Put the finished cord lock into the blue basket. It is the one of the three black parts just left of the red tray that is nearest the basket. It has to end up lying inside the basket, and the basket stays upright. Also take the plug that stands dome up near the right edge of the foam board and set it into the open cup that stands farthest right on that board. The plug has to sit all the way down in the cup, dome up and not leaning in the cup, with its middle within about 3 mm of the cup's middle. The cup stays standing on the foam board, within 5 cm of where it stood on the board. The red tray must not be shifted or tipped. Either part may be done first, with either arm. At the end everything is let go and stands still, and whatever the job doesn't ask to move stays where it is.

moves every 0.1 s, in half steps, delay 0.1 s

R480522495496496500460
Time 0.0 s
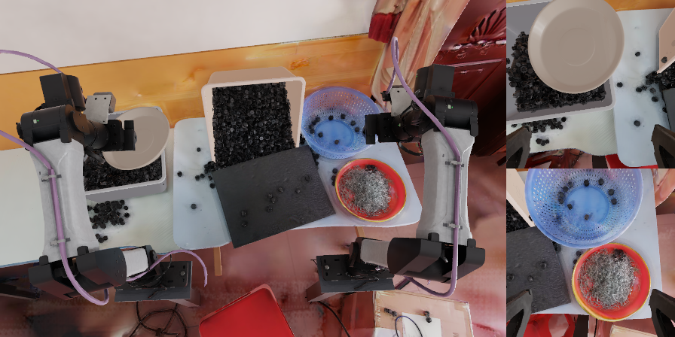C562 R578657363496588547600501507090 L412655355500588548600497504090

R459544487492492499460
R445558482490490499460
R441554482492492499476
R445548486496494498485
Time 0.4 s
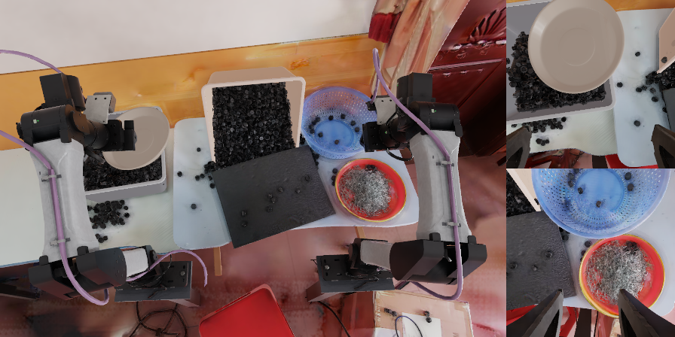C562 R569667359493592539599502514030 L412655355500588548600497504090

R447548488496496498500
R447550488496496498500
R447550490496498500500
R447550490496496500500
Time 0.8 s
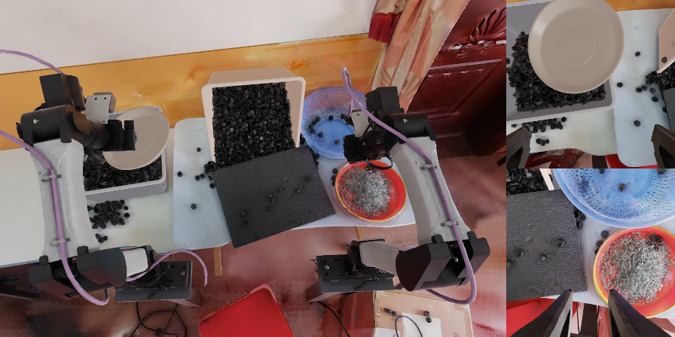C562 R561676356492594533598502520027 L412655355500588548600497504090

R447552490496496500500
R445554490496496500500
R445554490496496500500
R444556492494498500500
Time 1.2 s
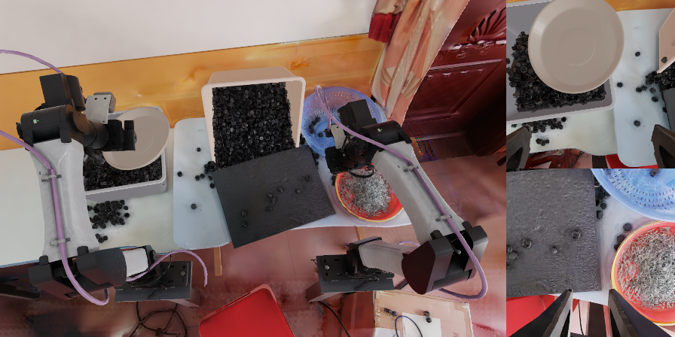C562 R550686352490596527596502527027 L412655355500588548600497504090

R444560494492498499500
R444562494492498499500
R450568496494498500500
R454570501496498500500
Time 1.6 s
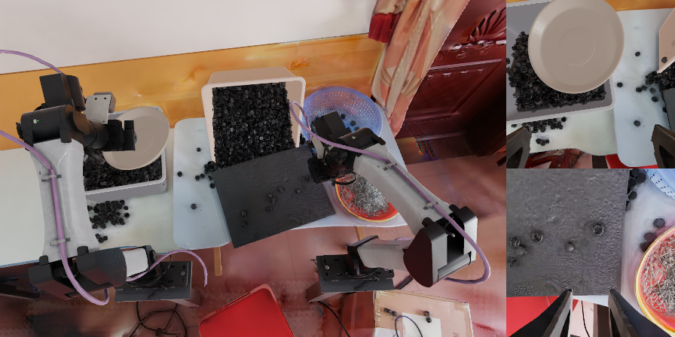C562 R541697350490597520595503531027 L412655355500588548600497504090

R460570503496500500500
R469548508
R479540513
R487534515
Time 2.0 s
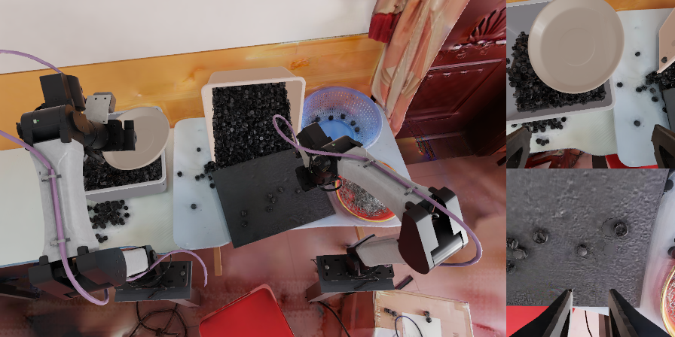C562 R537706350490598517595504532027 L412655355500588548600497504090

R489540511
R491538509500500500500
R491530509
R491522507
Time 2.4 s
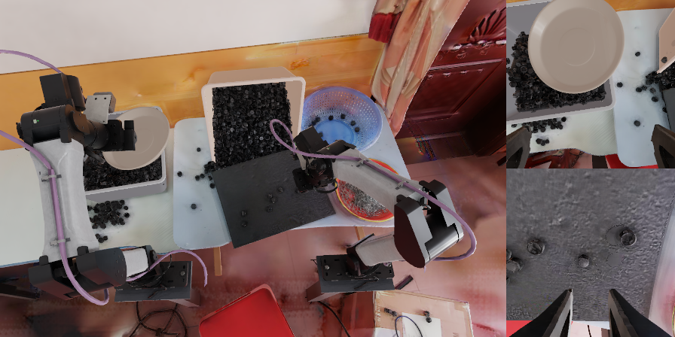C562 R536712351490598517595504531027 L412655355500588548600497504090

R494520506
R494522504
R494522502
R494522500
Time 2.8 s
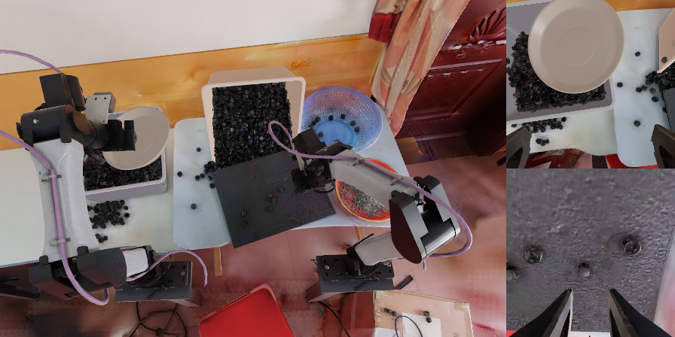C562 R535715352490598518595504531027 L412655355500588548600497504090

R496516500
R496510498
R498506498
R498506496
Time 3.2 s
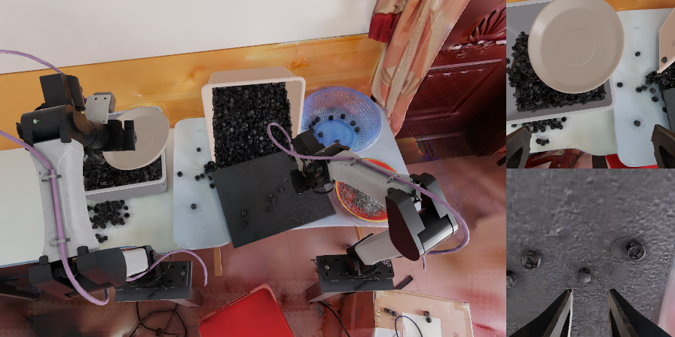C562 R534716352489598519595504532027 L412655355500588548600497504090

R500506494
R500506494
R500506494
R500504496
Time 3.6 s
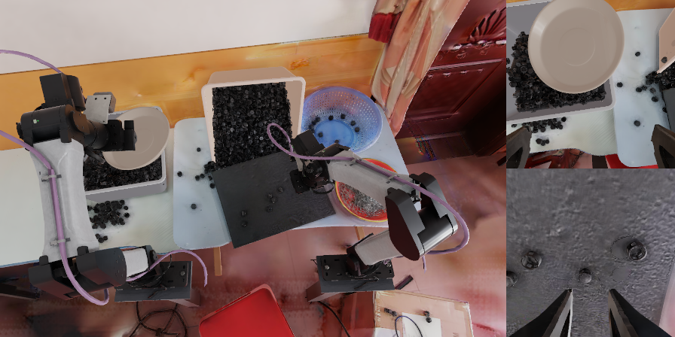C562 R534716352489598518595504532027 L412655355500588548600497504090

hold
hold
hold
R498514500
R496524500502500498500
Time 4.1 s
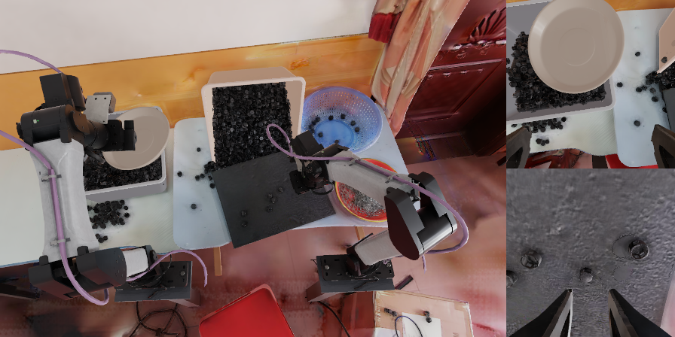C562 R534717352490598518595504532027 L412655355500588548600497504090

R494530500
R494518504
R491512509506500502500
R491510511506500502500
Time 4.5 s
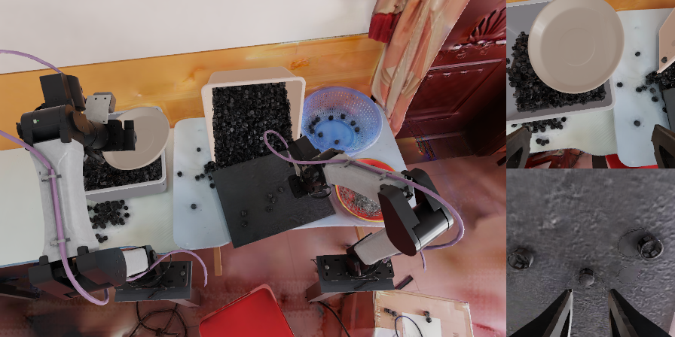C562 R534721351491598517595503532027 L412655355500588548600497504090

R491514507
R494516506
R493516508506500502500
R493512508
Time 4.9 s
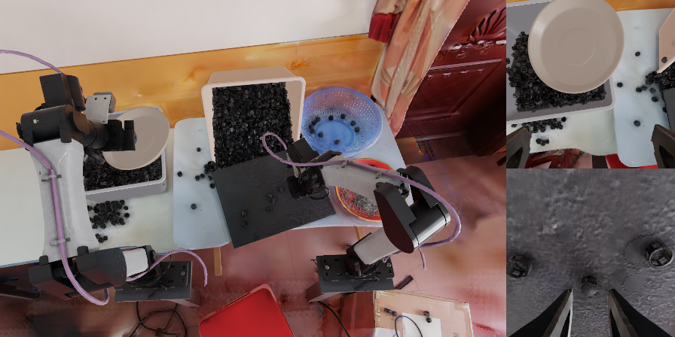C562 R533724351491598518595503532027 L412655355500588548600497504090

R493506508
R493500510
R495498508
R498498506
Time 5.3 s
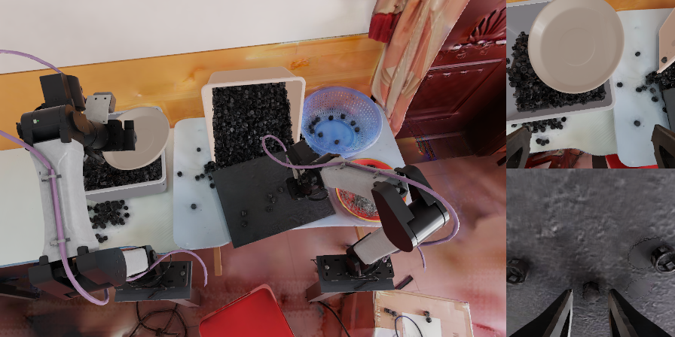C562 R533725351490598519595503532027 L412655355500588548600497504090

hold
hold
hold
hold
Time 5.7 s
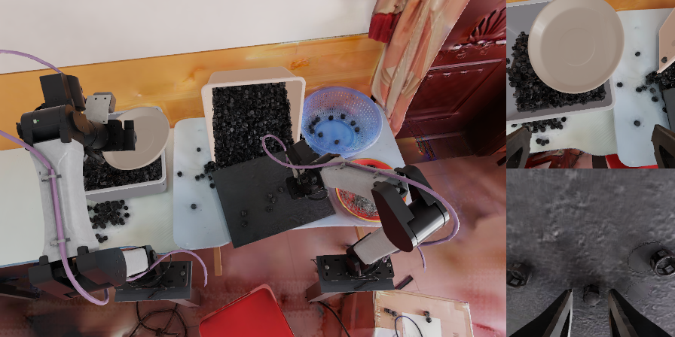C562 R532725352490597520595503532027 L412655355500588548600497504090

R500500500500500500480
R500500500500500500480
R500500500500500500490
hold
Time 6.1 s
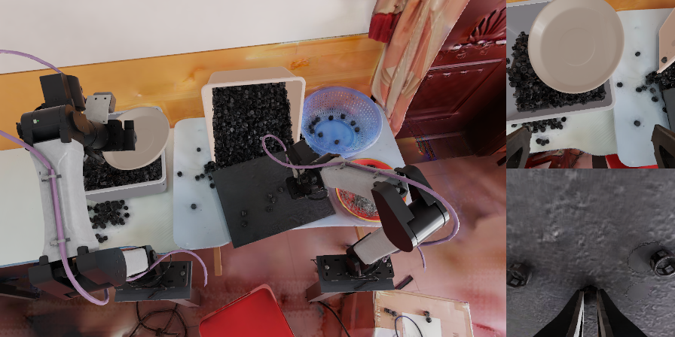C562 R532725352490597520595503532010 L412655355500588548600497504090

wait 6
R504478498510500505500
R510458499520502507500
R519450513529502510500
R526450534535502515500
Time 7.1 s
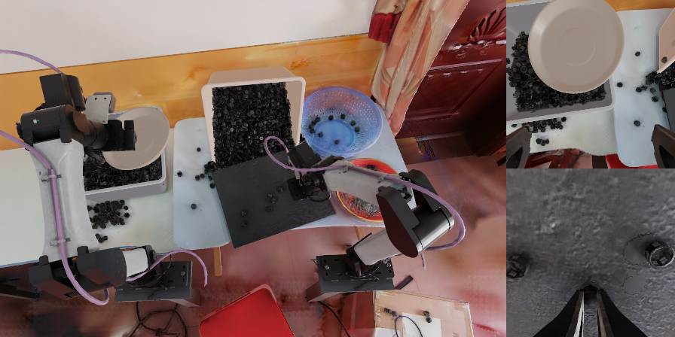C562 R534722350488596526595504532010 L412655355500588548600497504090

R529466544533502512500
R531476546529500510500
R521476544528496508500
R509476537524496508500
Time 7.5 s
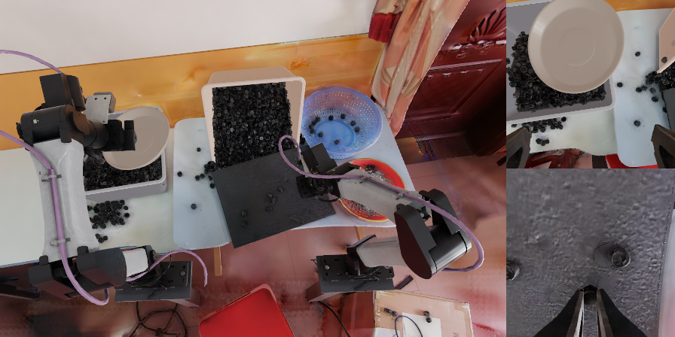C562 R539720355485591538595504530010 L412655355500588548600497504090

R504482532522494508500
R502488528518494507500
R504494526516496507500
R502492526515496509500
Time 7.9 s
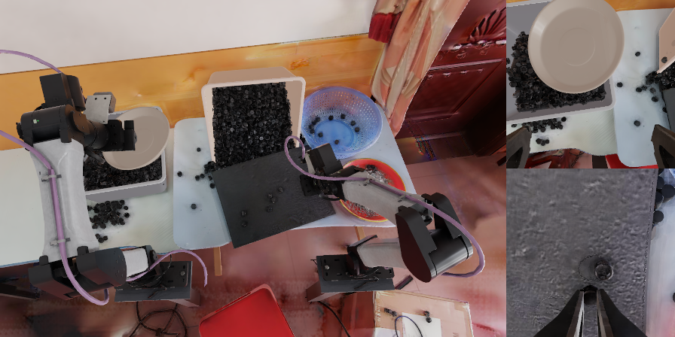C562 R541720358484589543595502530010 L412655355500588548600497504090

R502494526515496509500
R502496524515496509500
R498494522514496507500
R493490518510494507500
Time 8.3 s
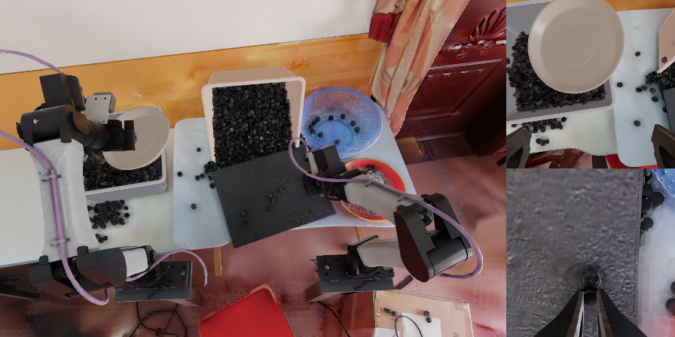C562 R543721360483586547595502530010 L412655355500588548600497504090

R491488515508494507500
R493490512506496506500
R493492510506496504500
R493492510504496504500
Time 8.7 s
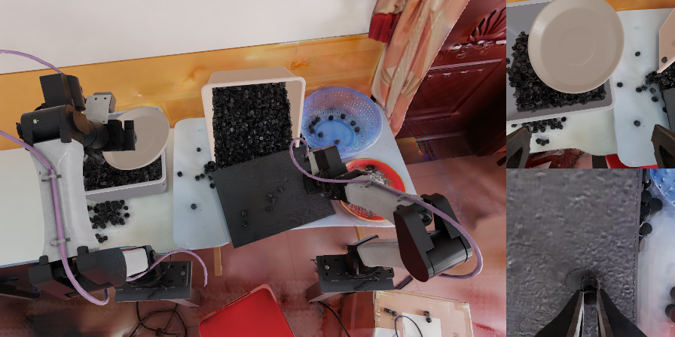C562 R542720361482585549595503531010 L412655355500588548600497504090

R495494508504496504500
R498496504
R498496502
hold
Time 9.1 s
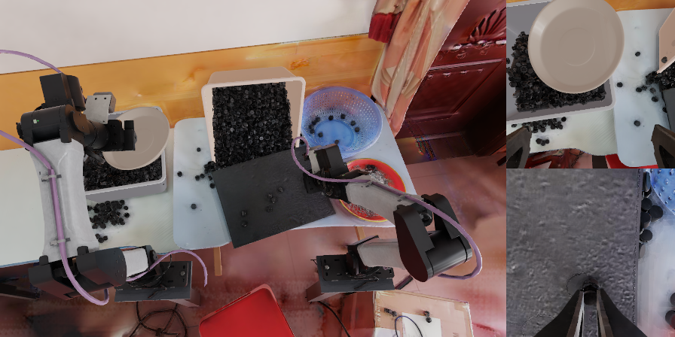C562 R542720362480584550595504532010 L412655355500588548600497504090

hold
hold
hold
R502506500
R504510502
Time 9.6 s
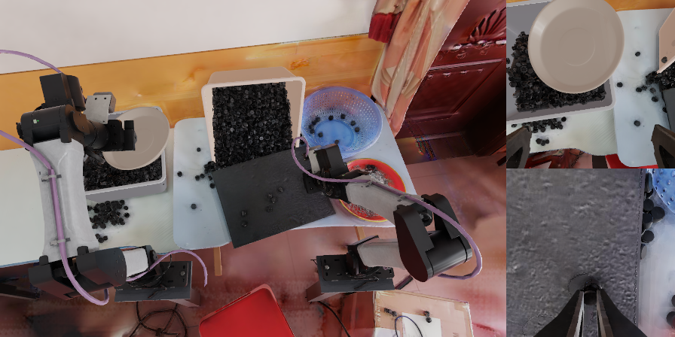C562 R542720362479584550595504532010 L412655355500588548600497504090

R504510502
R502508502
R502506502
R502504502
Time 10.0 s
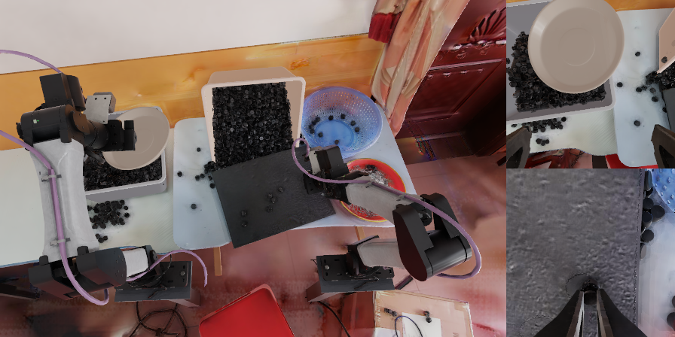C562 R542720362479584550595504532010 L412655355500588548600497504090

R502504500
R502506500
R500504500
hold
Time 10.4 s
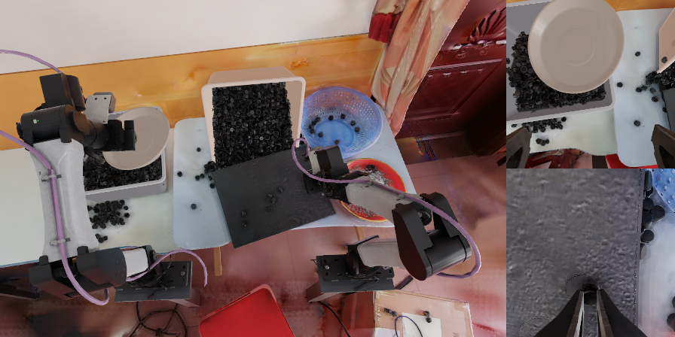C562 R542721362479584550595504532010 L412655355500588548600497504090

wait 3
R500502498
R502502498
R502504496
R502506494
R502506494494500498500
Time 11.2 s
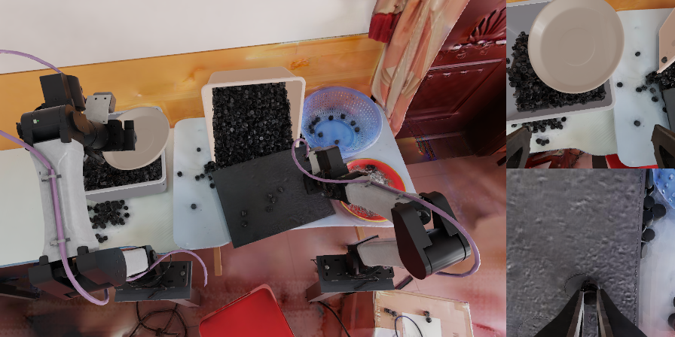C562 R542722362479584550595504532010 L412655355500588548600497504090

R500504496490500497500
R500504498476500492500
R498498504467498490500
R498498504457498487500
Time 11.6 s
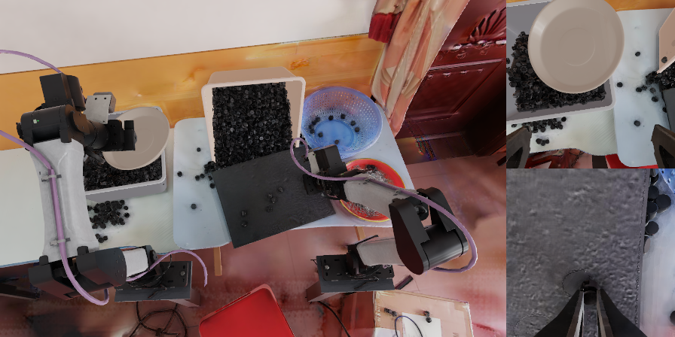C562 R542722362482588543595504532010 L412655355500588548600497504090

R502502494449498484500
R505506482459498487500
R508506472471498490500
R510504471482498495500
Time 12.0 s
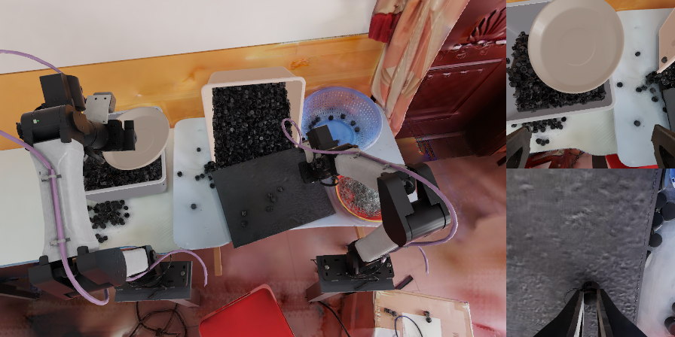C562 R541722365486595528595504532010 L412655355500588548600497504090

R508504474488498495500
R505502480490498497500
R505500484492498497500
R503500488494498498500
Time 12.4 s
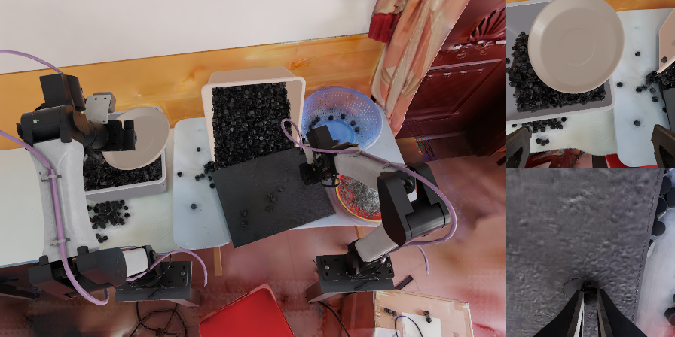C562 R542723362488596524595504532010 L412655355500588548600497504090

R500498494
R498496502
R498496506
R497496508
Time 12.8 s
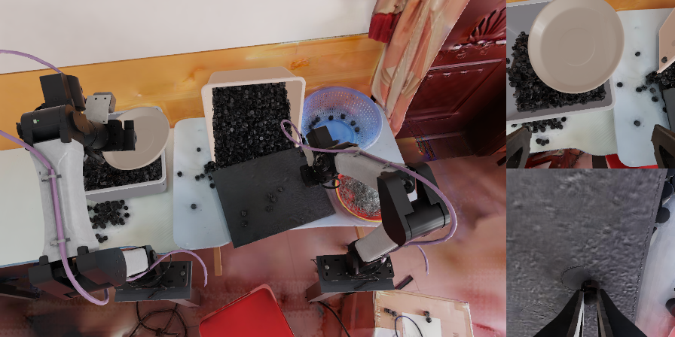C562 R543723361489597521595504532010 L412655355500588548600497504090

R498496506
R498498506
R498498506
R498498506
R498498506
R498498504
hold
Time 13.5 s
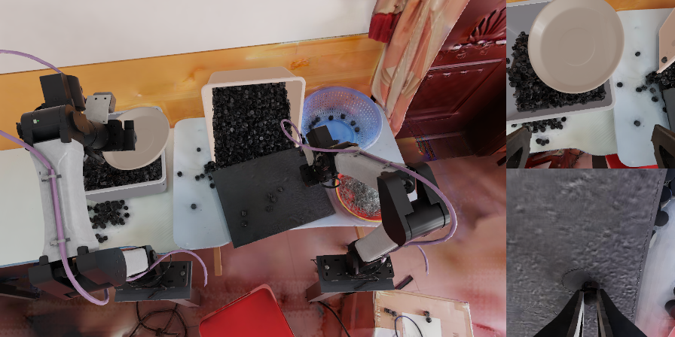C562 R542723361488597522594504532009 L412655355500588548600497504090

hold
hold
hold
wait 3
R500500500500500500514
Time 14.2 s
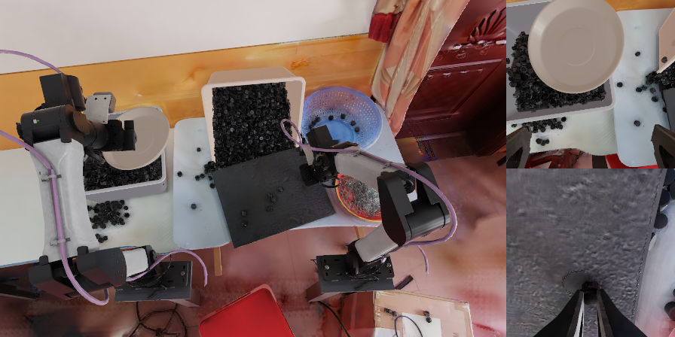C562 R542723362488597522594504532009 L412655355500588548600497504090

R500500500500500500514
R500500500500500500509
hold
hold
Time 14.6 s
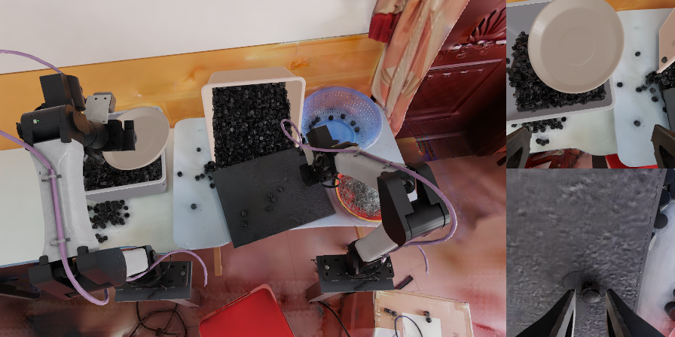C562 R542723362488597522594504532022 L412655355500588548600497504090

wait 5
R507466492504516500500
R511432485510532499500
R515426487514546499500
R517438493516552497500
R520476497511558493500
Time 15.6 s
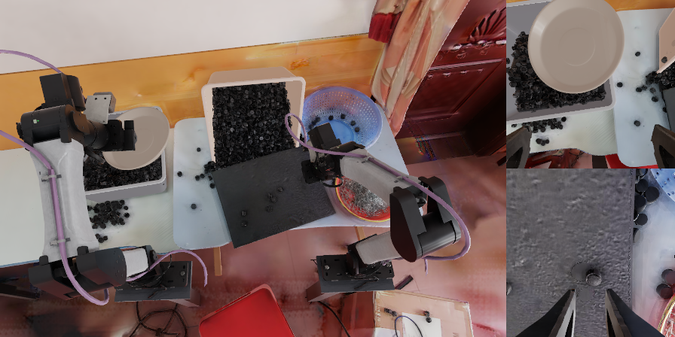C562 R542712361489594532598505519022 L412655355500588548600497504090

R526500500509560491500
R526504504513562491500
R526506508515562493500
R525506510517562493500
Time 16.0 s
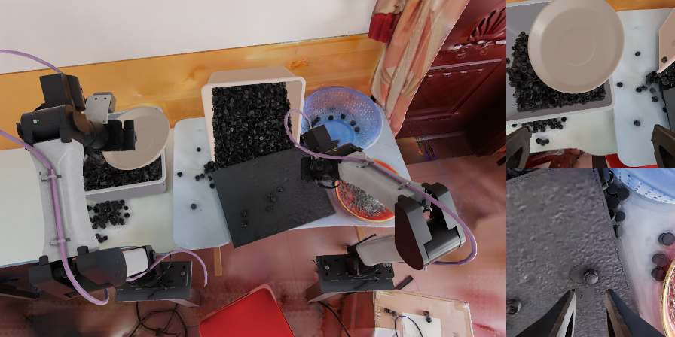C562 R543711362500593538600503494022 L412655355500588548600497504090

R527510510517564491500
R527514510517564491500
R529514510519564491500
R529508514521564491500
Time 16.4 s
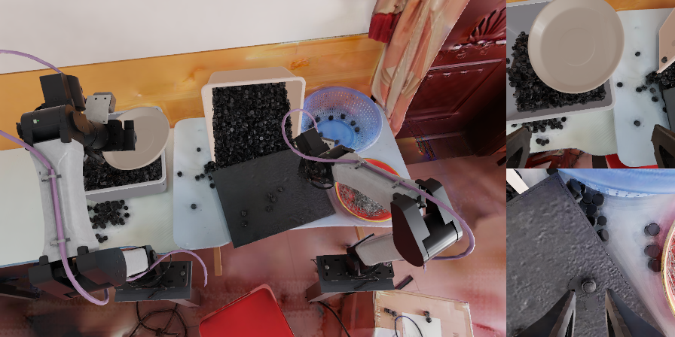C562 R544712363510590542596503471022 L412655355500588548600497504090

R527502516523564492500
R525500516523562490500
R525496516523562490500
R529496512521562489500
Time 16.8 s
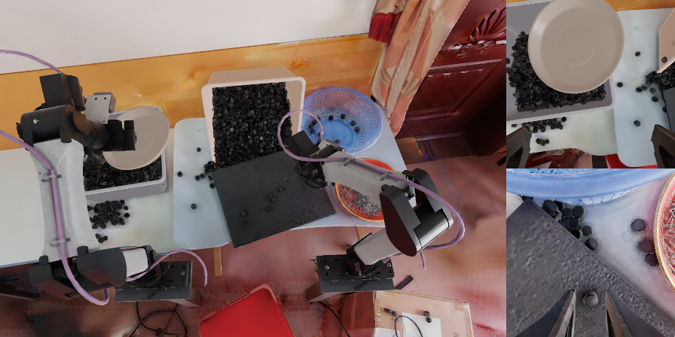C562 R546713365524586544582506444022 L412655355500588548600497504090

R531498508521562489500
R534498506521562487500
R532498504519562485500
R536502505519562485500
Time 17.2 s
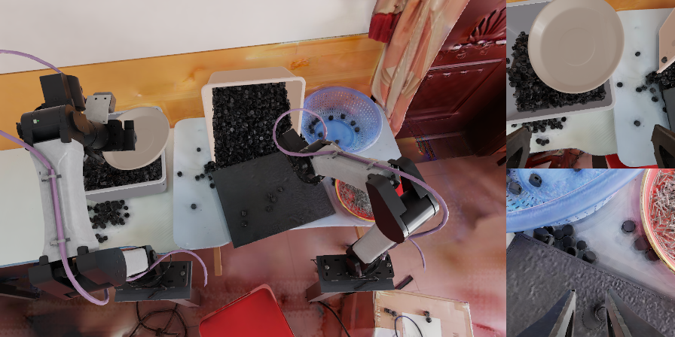C562 R547713368537583543564511424022 L412655355500588548600497504090

R538504501519560485500
R548514497519558483500
R554520496517552483500
R552518498513542483500
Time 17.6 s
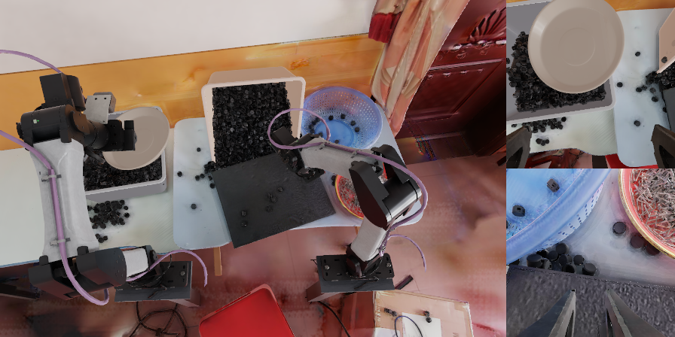C562 R549716370548579537541517411022 L412655355500588548600497504090

R548514497511534483500
R546510499509530485500
R542508499507524484500
R542508495505520484500
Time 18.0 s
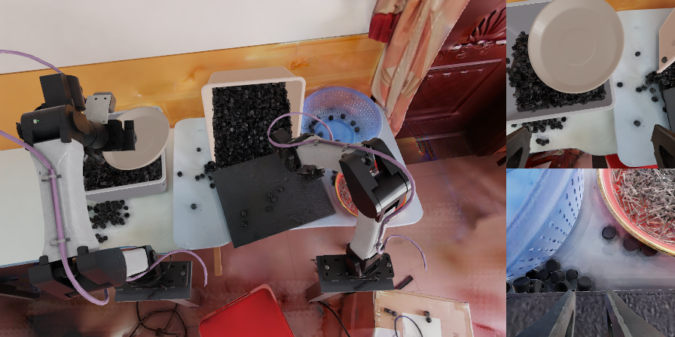C562 R552719370553578534528521406022 L412655355500588548600497504090

R540508495505518482500
R540510495503518482500
R538512495503518482500
R534506494503514484500
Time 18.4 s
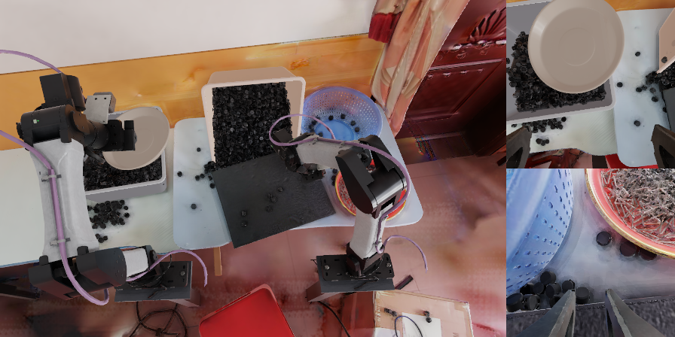C562 R554721371556577531521523405022 L412655355500588548600497504090

R530498494501508484500
R527496494501506484500
R525496494501504484500
R525496494499504484500
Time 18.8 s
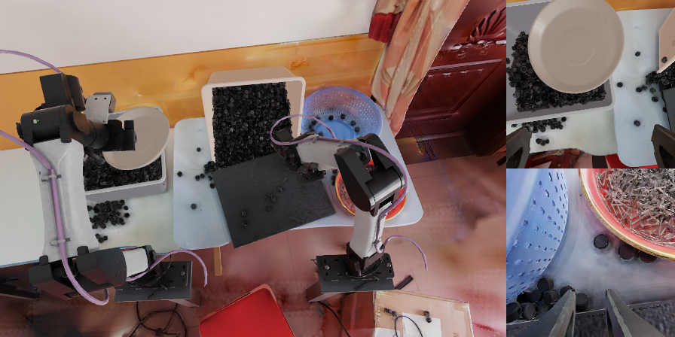C562 R555721371557577530519524405022 L412655355500588548600497504090

R525496494499504484500
R523498492499504484500
R519498493499502488500
R513498493499502492500
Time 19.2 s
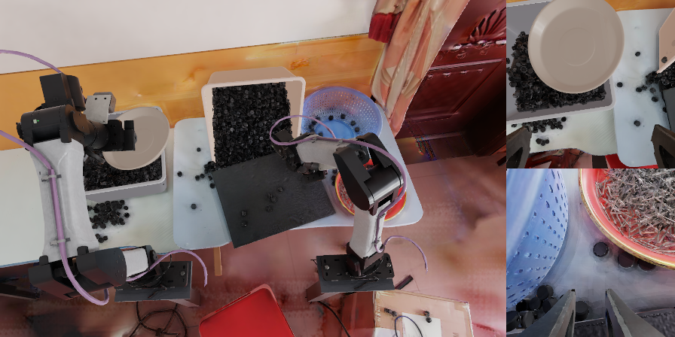C562 R557721371561573530519524405022 L412655355500588548600497504090

R507500492
R505504492
R500504494
R500504494
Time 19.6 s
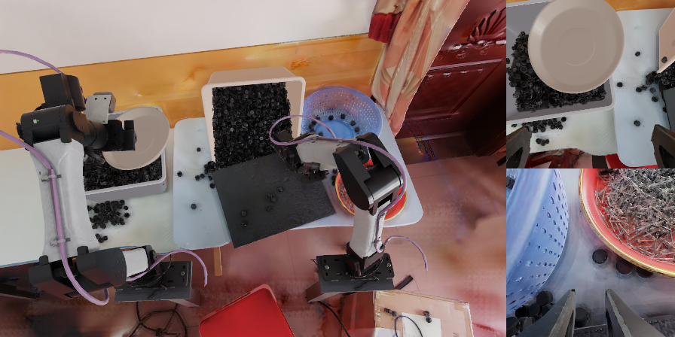C562 R558720371562572530519523405022 L412655355500588548600497504090

R500504496
R498504496
hold
hold
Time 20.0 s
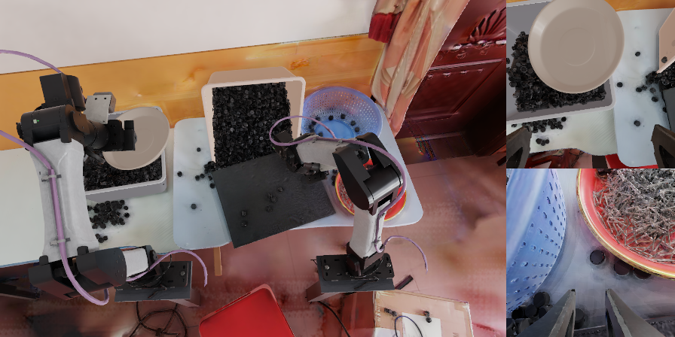C562 R558721370563572530519523404022 L412655355500588548600497504090

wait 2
R510514501
R520524503
R520524505
R517522511
R511518517504496502500
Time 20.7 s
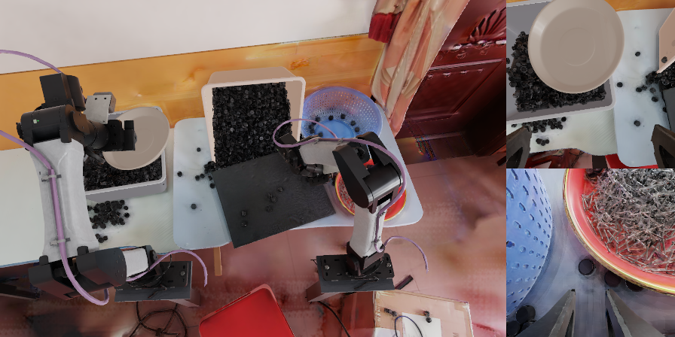C562 R562724369564572527517521404022 L412655355500588548600497504090

R511518515502494502500
R509514515
R505512516
R505510516
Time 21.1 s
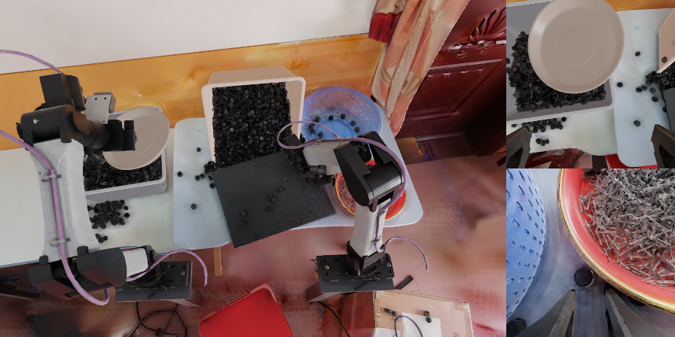C562 R564727370563572528518521404022 L412655355500588548600497504090

R505512516
R503510512
R503508514
R503508514
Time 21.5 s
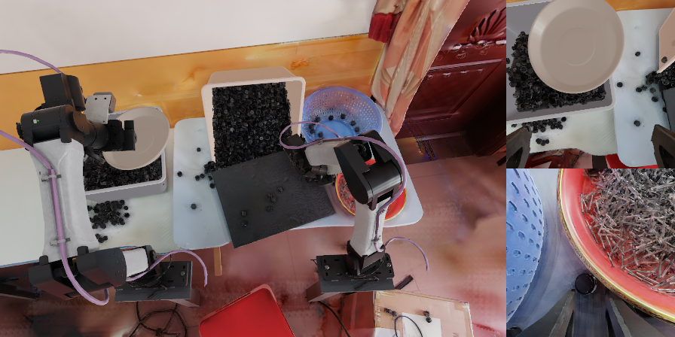C562 R566729370563572528518521404022 L412655355500588548600497504090

R503506512
R501504510
R497504508
R497504508
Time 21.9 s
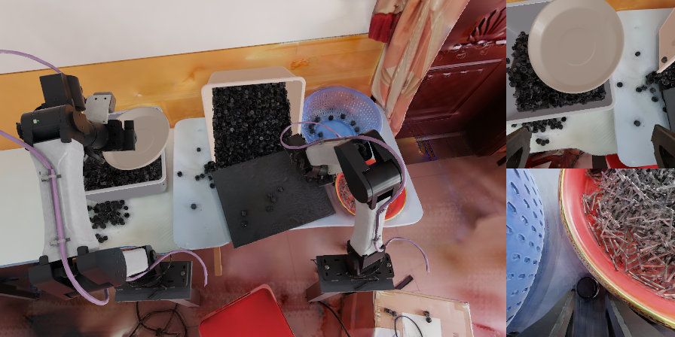C562 R566729371563572529519521404022 L412655355500588548600497504090

R498504506
R497504508
R498502506
R498504504
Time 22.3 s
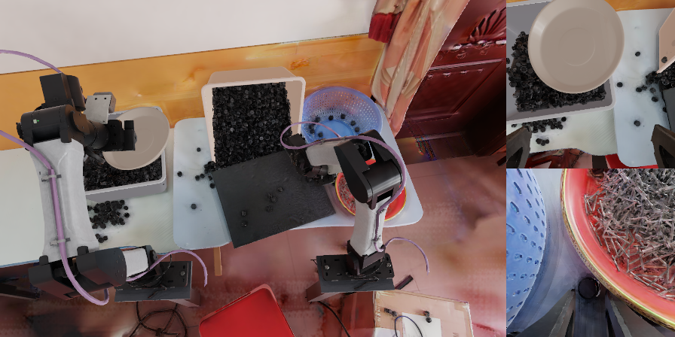C562 R566729372563572529520522404022 L412655355500588548600497504090

R498504504
hold
hold
hold
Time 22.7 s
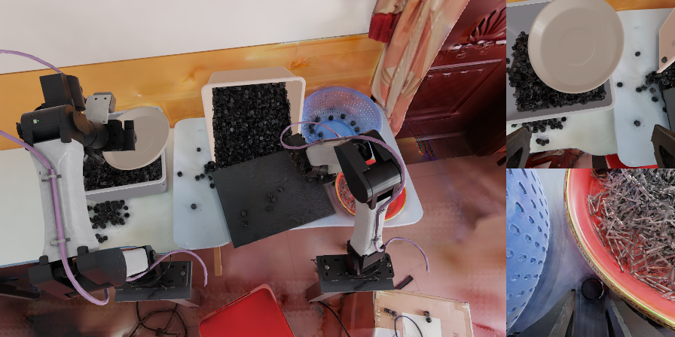C562 R566729372563572530520522405022 L412655355500588548600497504090

R498504500500502502487
R498504500500502502487
R498502500500502502493
R496502500500502502495
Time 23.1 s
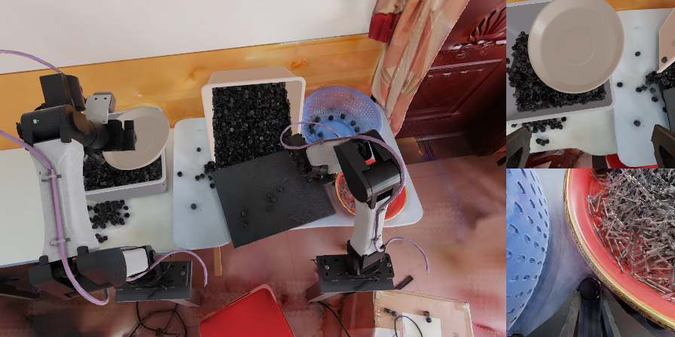C562 R566729372563571530520522405015 L412655355500588548600497504090

R496502500500500502495
R496502500500500502495
R496502500500502502505
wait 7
R486490495
R479478490
R467454484500498502500
R460428477498496502500
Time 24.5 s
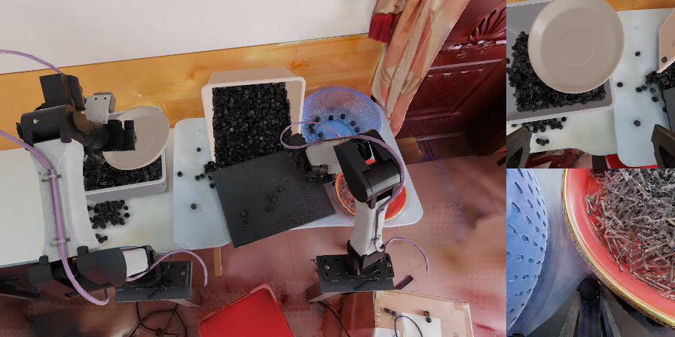C562 R565729371563572528518522404015 L412655355500588548600497504090

R471386480496490502500
R489352487496486504500
R516336501490478501500
R532340506482468499500
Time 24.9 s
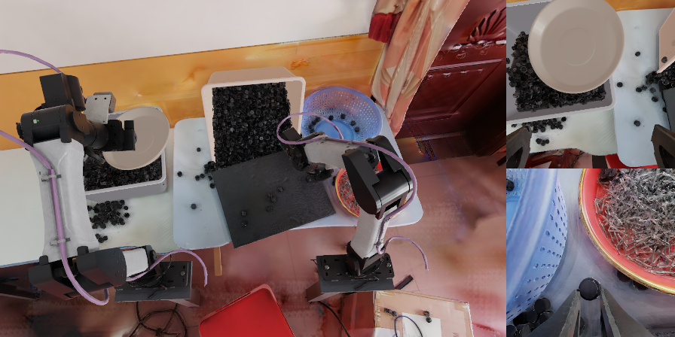C562 R561716371559575531522522405015 L412655355500588548600497504090

R540370535474462498500
R536394557468454498500
R523424576470452498500
R512450579472450498500
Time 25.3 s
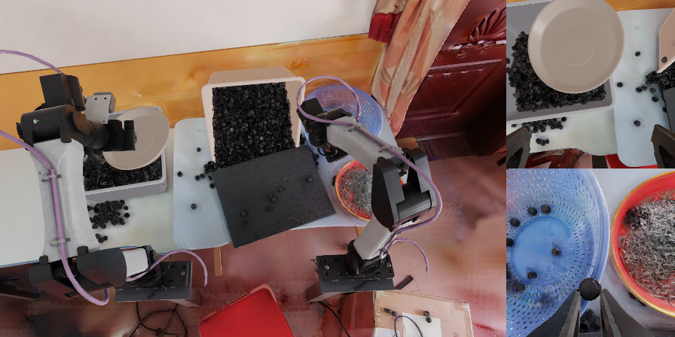C562 R567695381551579534536516408015 L412655355500588548600497504090

R505474571472454498500
R501492570474456498500
R501494576478460500500
R500498578482462501500
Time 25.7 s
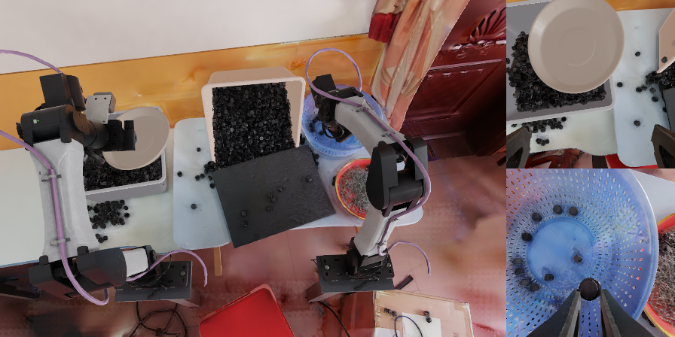C562 R569696394544584531553503415015 L412655355500588548600497504090

R501518568486468501500
R498536554490474501500
R497548548494478502500
R495556544500484502500
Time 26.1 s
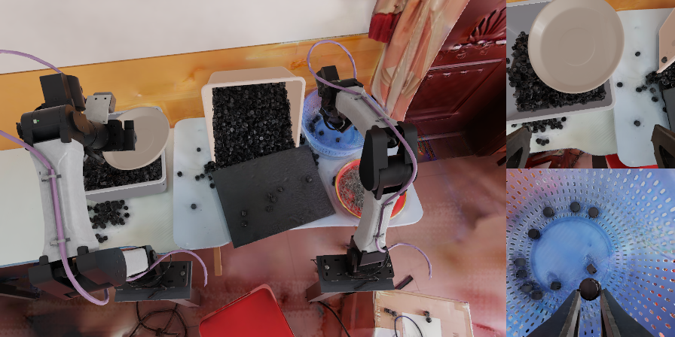C562 R570705402540588527563496422015 L412655355500588548600497504090

R495556540506490500500
R496554534510494501500
R494538524508496501500
R494532524508496501500
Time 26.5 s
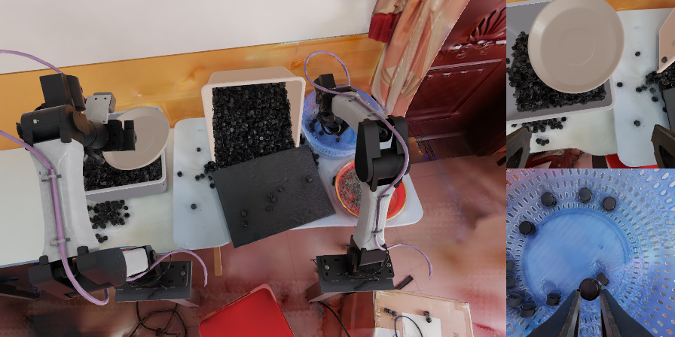C562 R570717406538588527565495424015 L412655355500588548600497504090

R496522524510498501500
R499522520508498499500
R499522516506498498500
R499514514
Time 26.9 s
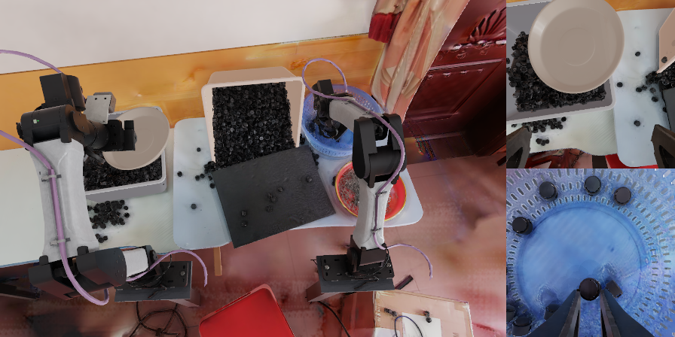C562 R570723408538588529566497425015 L412655355500588548600497504090

R499508512506498498500
R499504512
R499506510
R499508510
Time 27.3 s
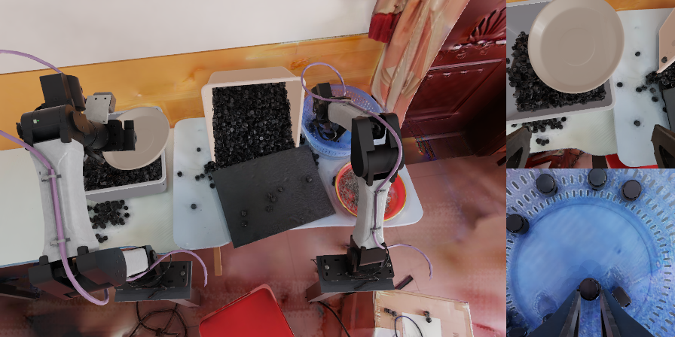C562 R570726409538588530566498425015 L412655355500588548600497504090

R499508508
R499504508
R500496506
R500496504
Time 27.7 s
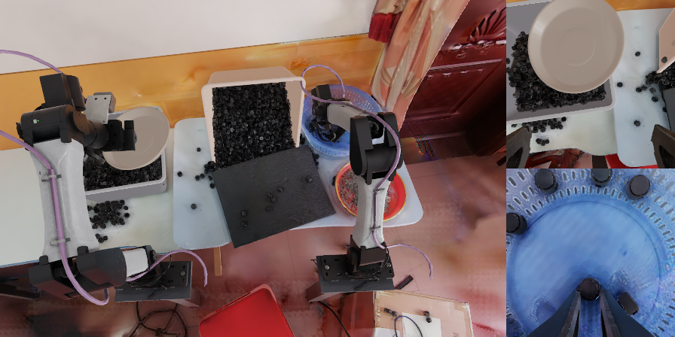C562 R570727409537587531566498425015 L412655355500588548600497504090

R500496502
R500496502
R500496500
R500496500
R500496500
R500496500
R500496500
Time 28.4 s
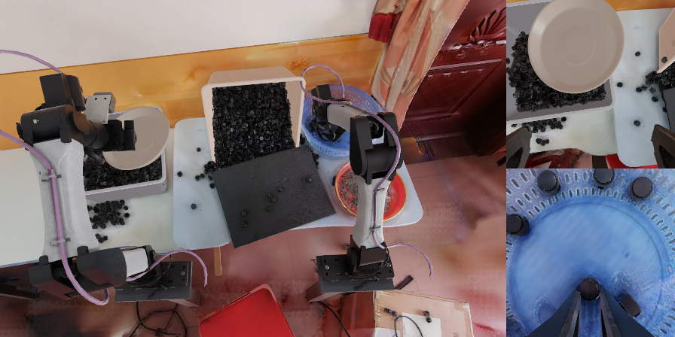C562 R570727410538587531566498425015 L412655355500588548600497504090

R500496500
R500496500
R500496500
R500496500
R500496500
R502496500
R502496500
R502496500
R500496500
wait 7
R500496502500500500514
R500496502500500500514
R500496502500500500509
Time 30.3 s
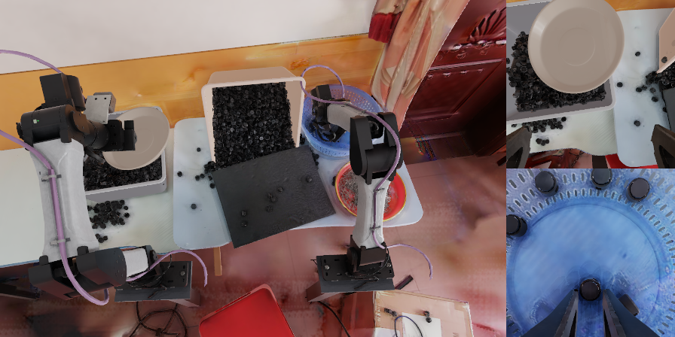C562 R570727409538587531566497425027 L412655355500588548600497504090

R500496504
R500496504
R500496506
R498496506
R500496506
R498480502
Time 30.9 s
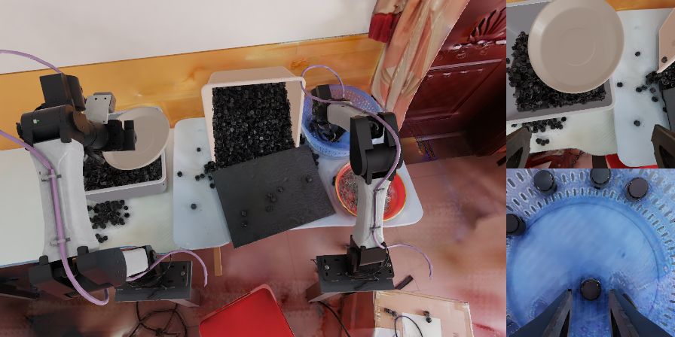C562 R570727409538587531566497425028 L412655355500588548600497504090

R498462500
R496432498
R496402498
R496372494
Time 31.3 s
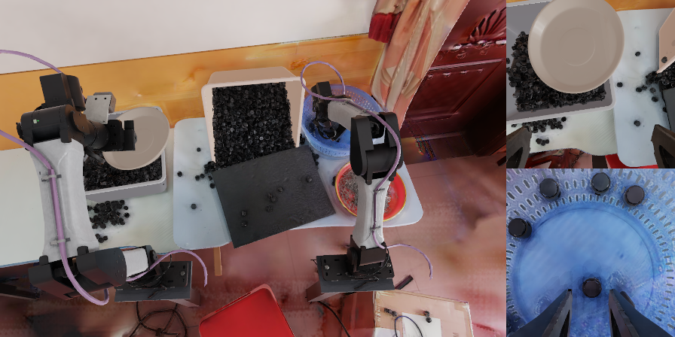C562 R570721410538587530566497425028 L412655355500588548600497504090

R497358490
R495358482
R496366476
R494372470494502500500
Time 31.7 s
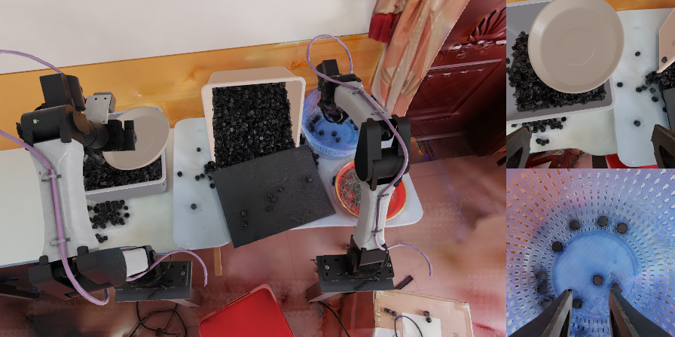C562 R570698412538586534566501425028 L412655355500588548600497504090

R492374467492500499500
R494414468492500499500
R496460470490500499500
R498506468486500499500
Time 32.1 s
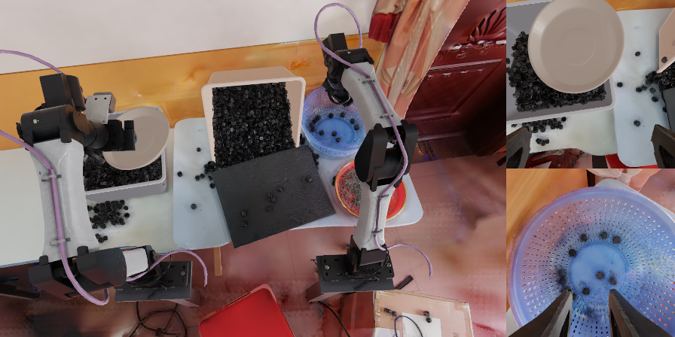C562 R569681411538586536566502425028 L412655355500588548600497504090

R496514476488500499500
R495510486494500500500
R493508491
R494508494
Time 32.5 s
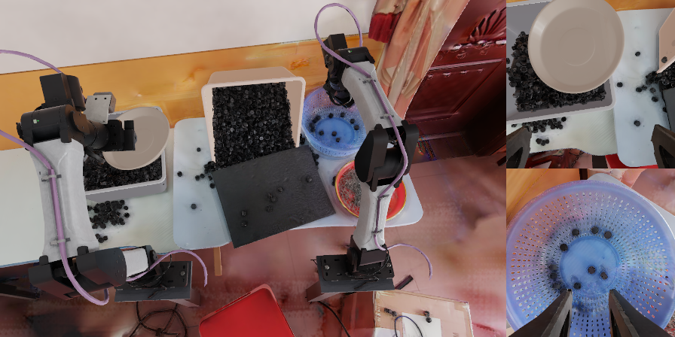C562 R569682409538587532566499425028 L412655355500588548600497504090

R496506496
R498504498
hold
hold
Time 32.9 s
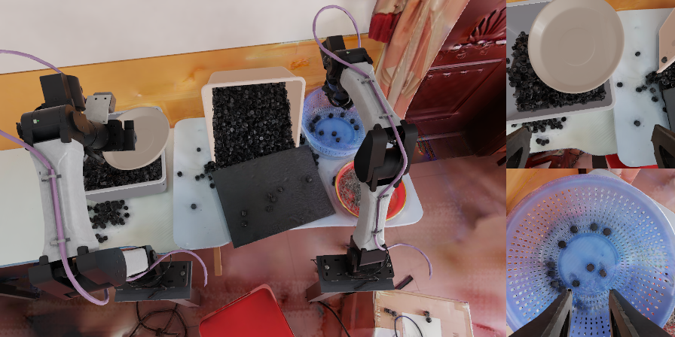C562 R569683408538587531566498425028 L412655355500588548600497504090

hold
hold
hold
hold
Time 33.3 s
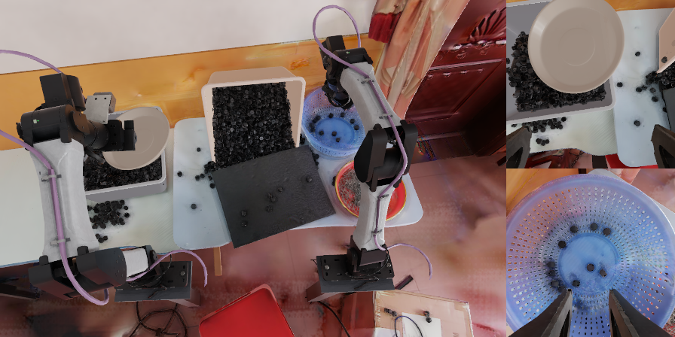C562 R569683408538587531566498425028 L412655355500588548600497504090

hold
hold
hold
hold
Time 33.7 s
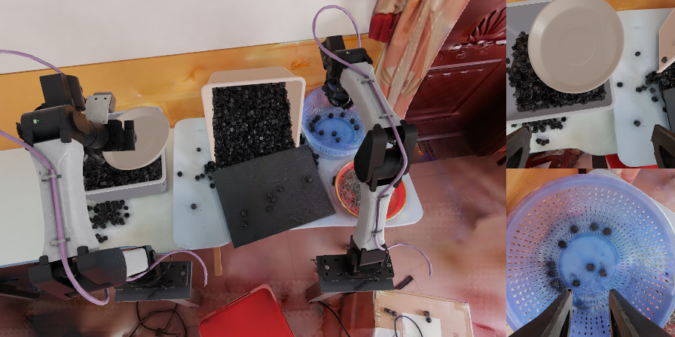C562 R568683408538587531566498425028 L412655355500588548600497504090

hold
hold
hold
hold
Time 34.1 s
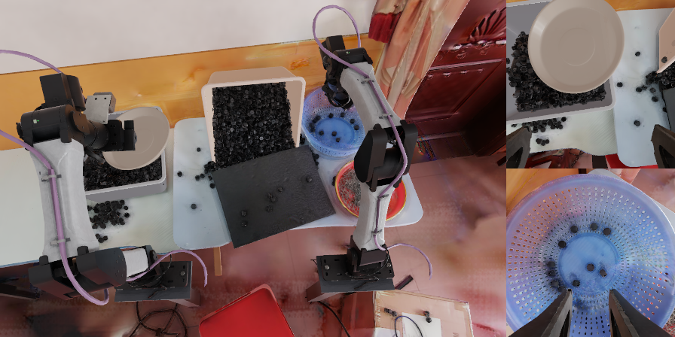C562 R568683408538587531566498425028 L412655355500588548600497504090

done
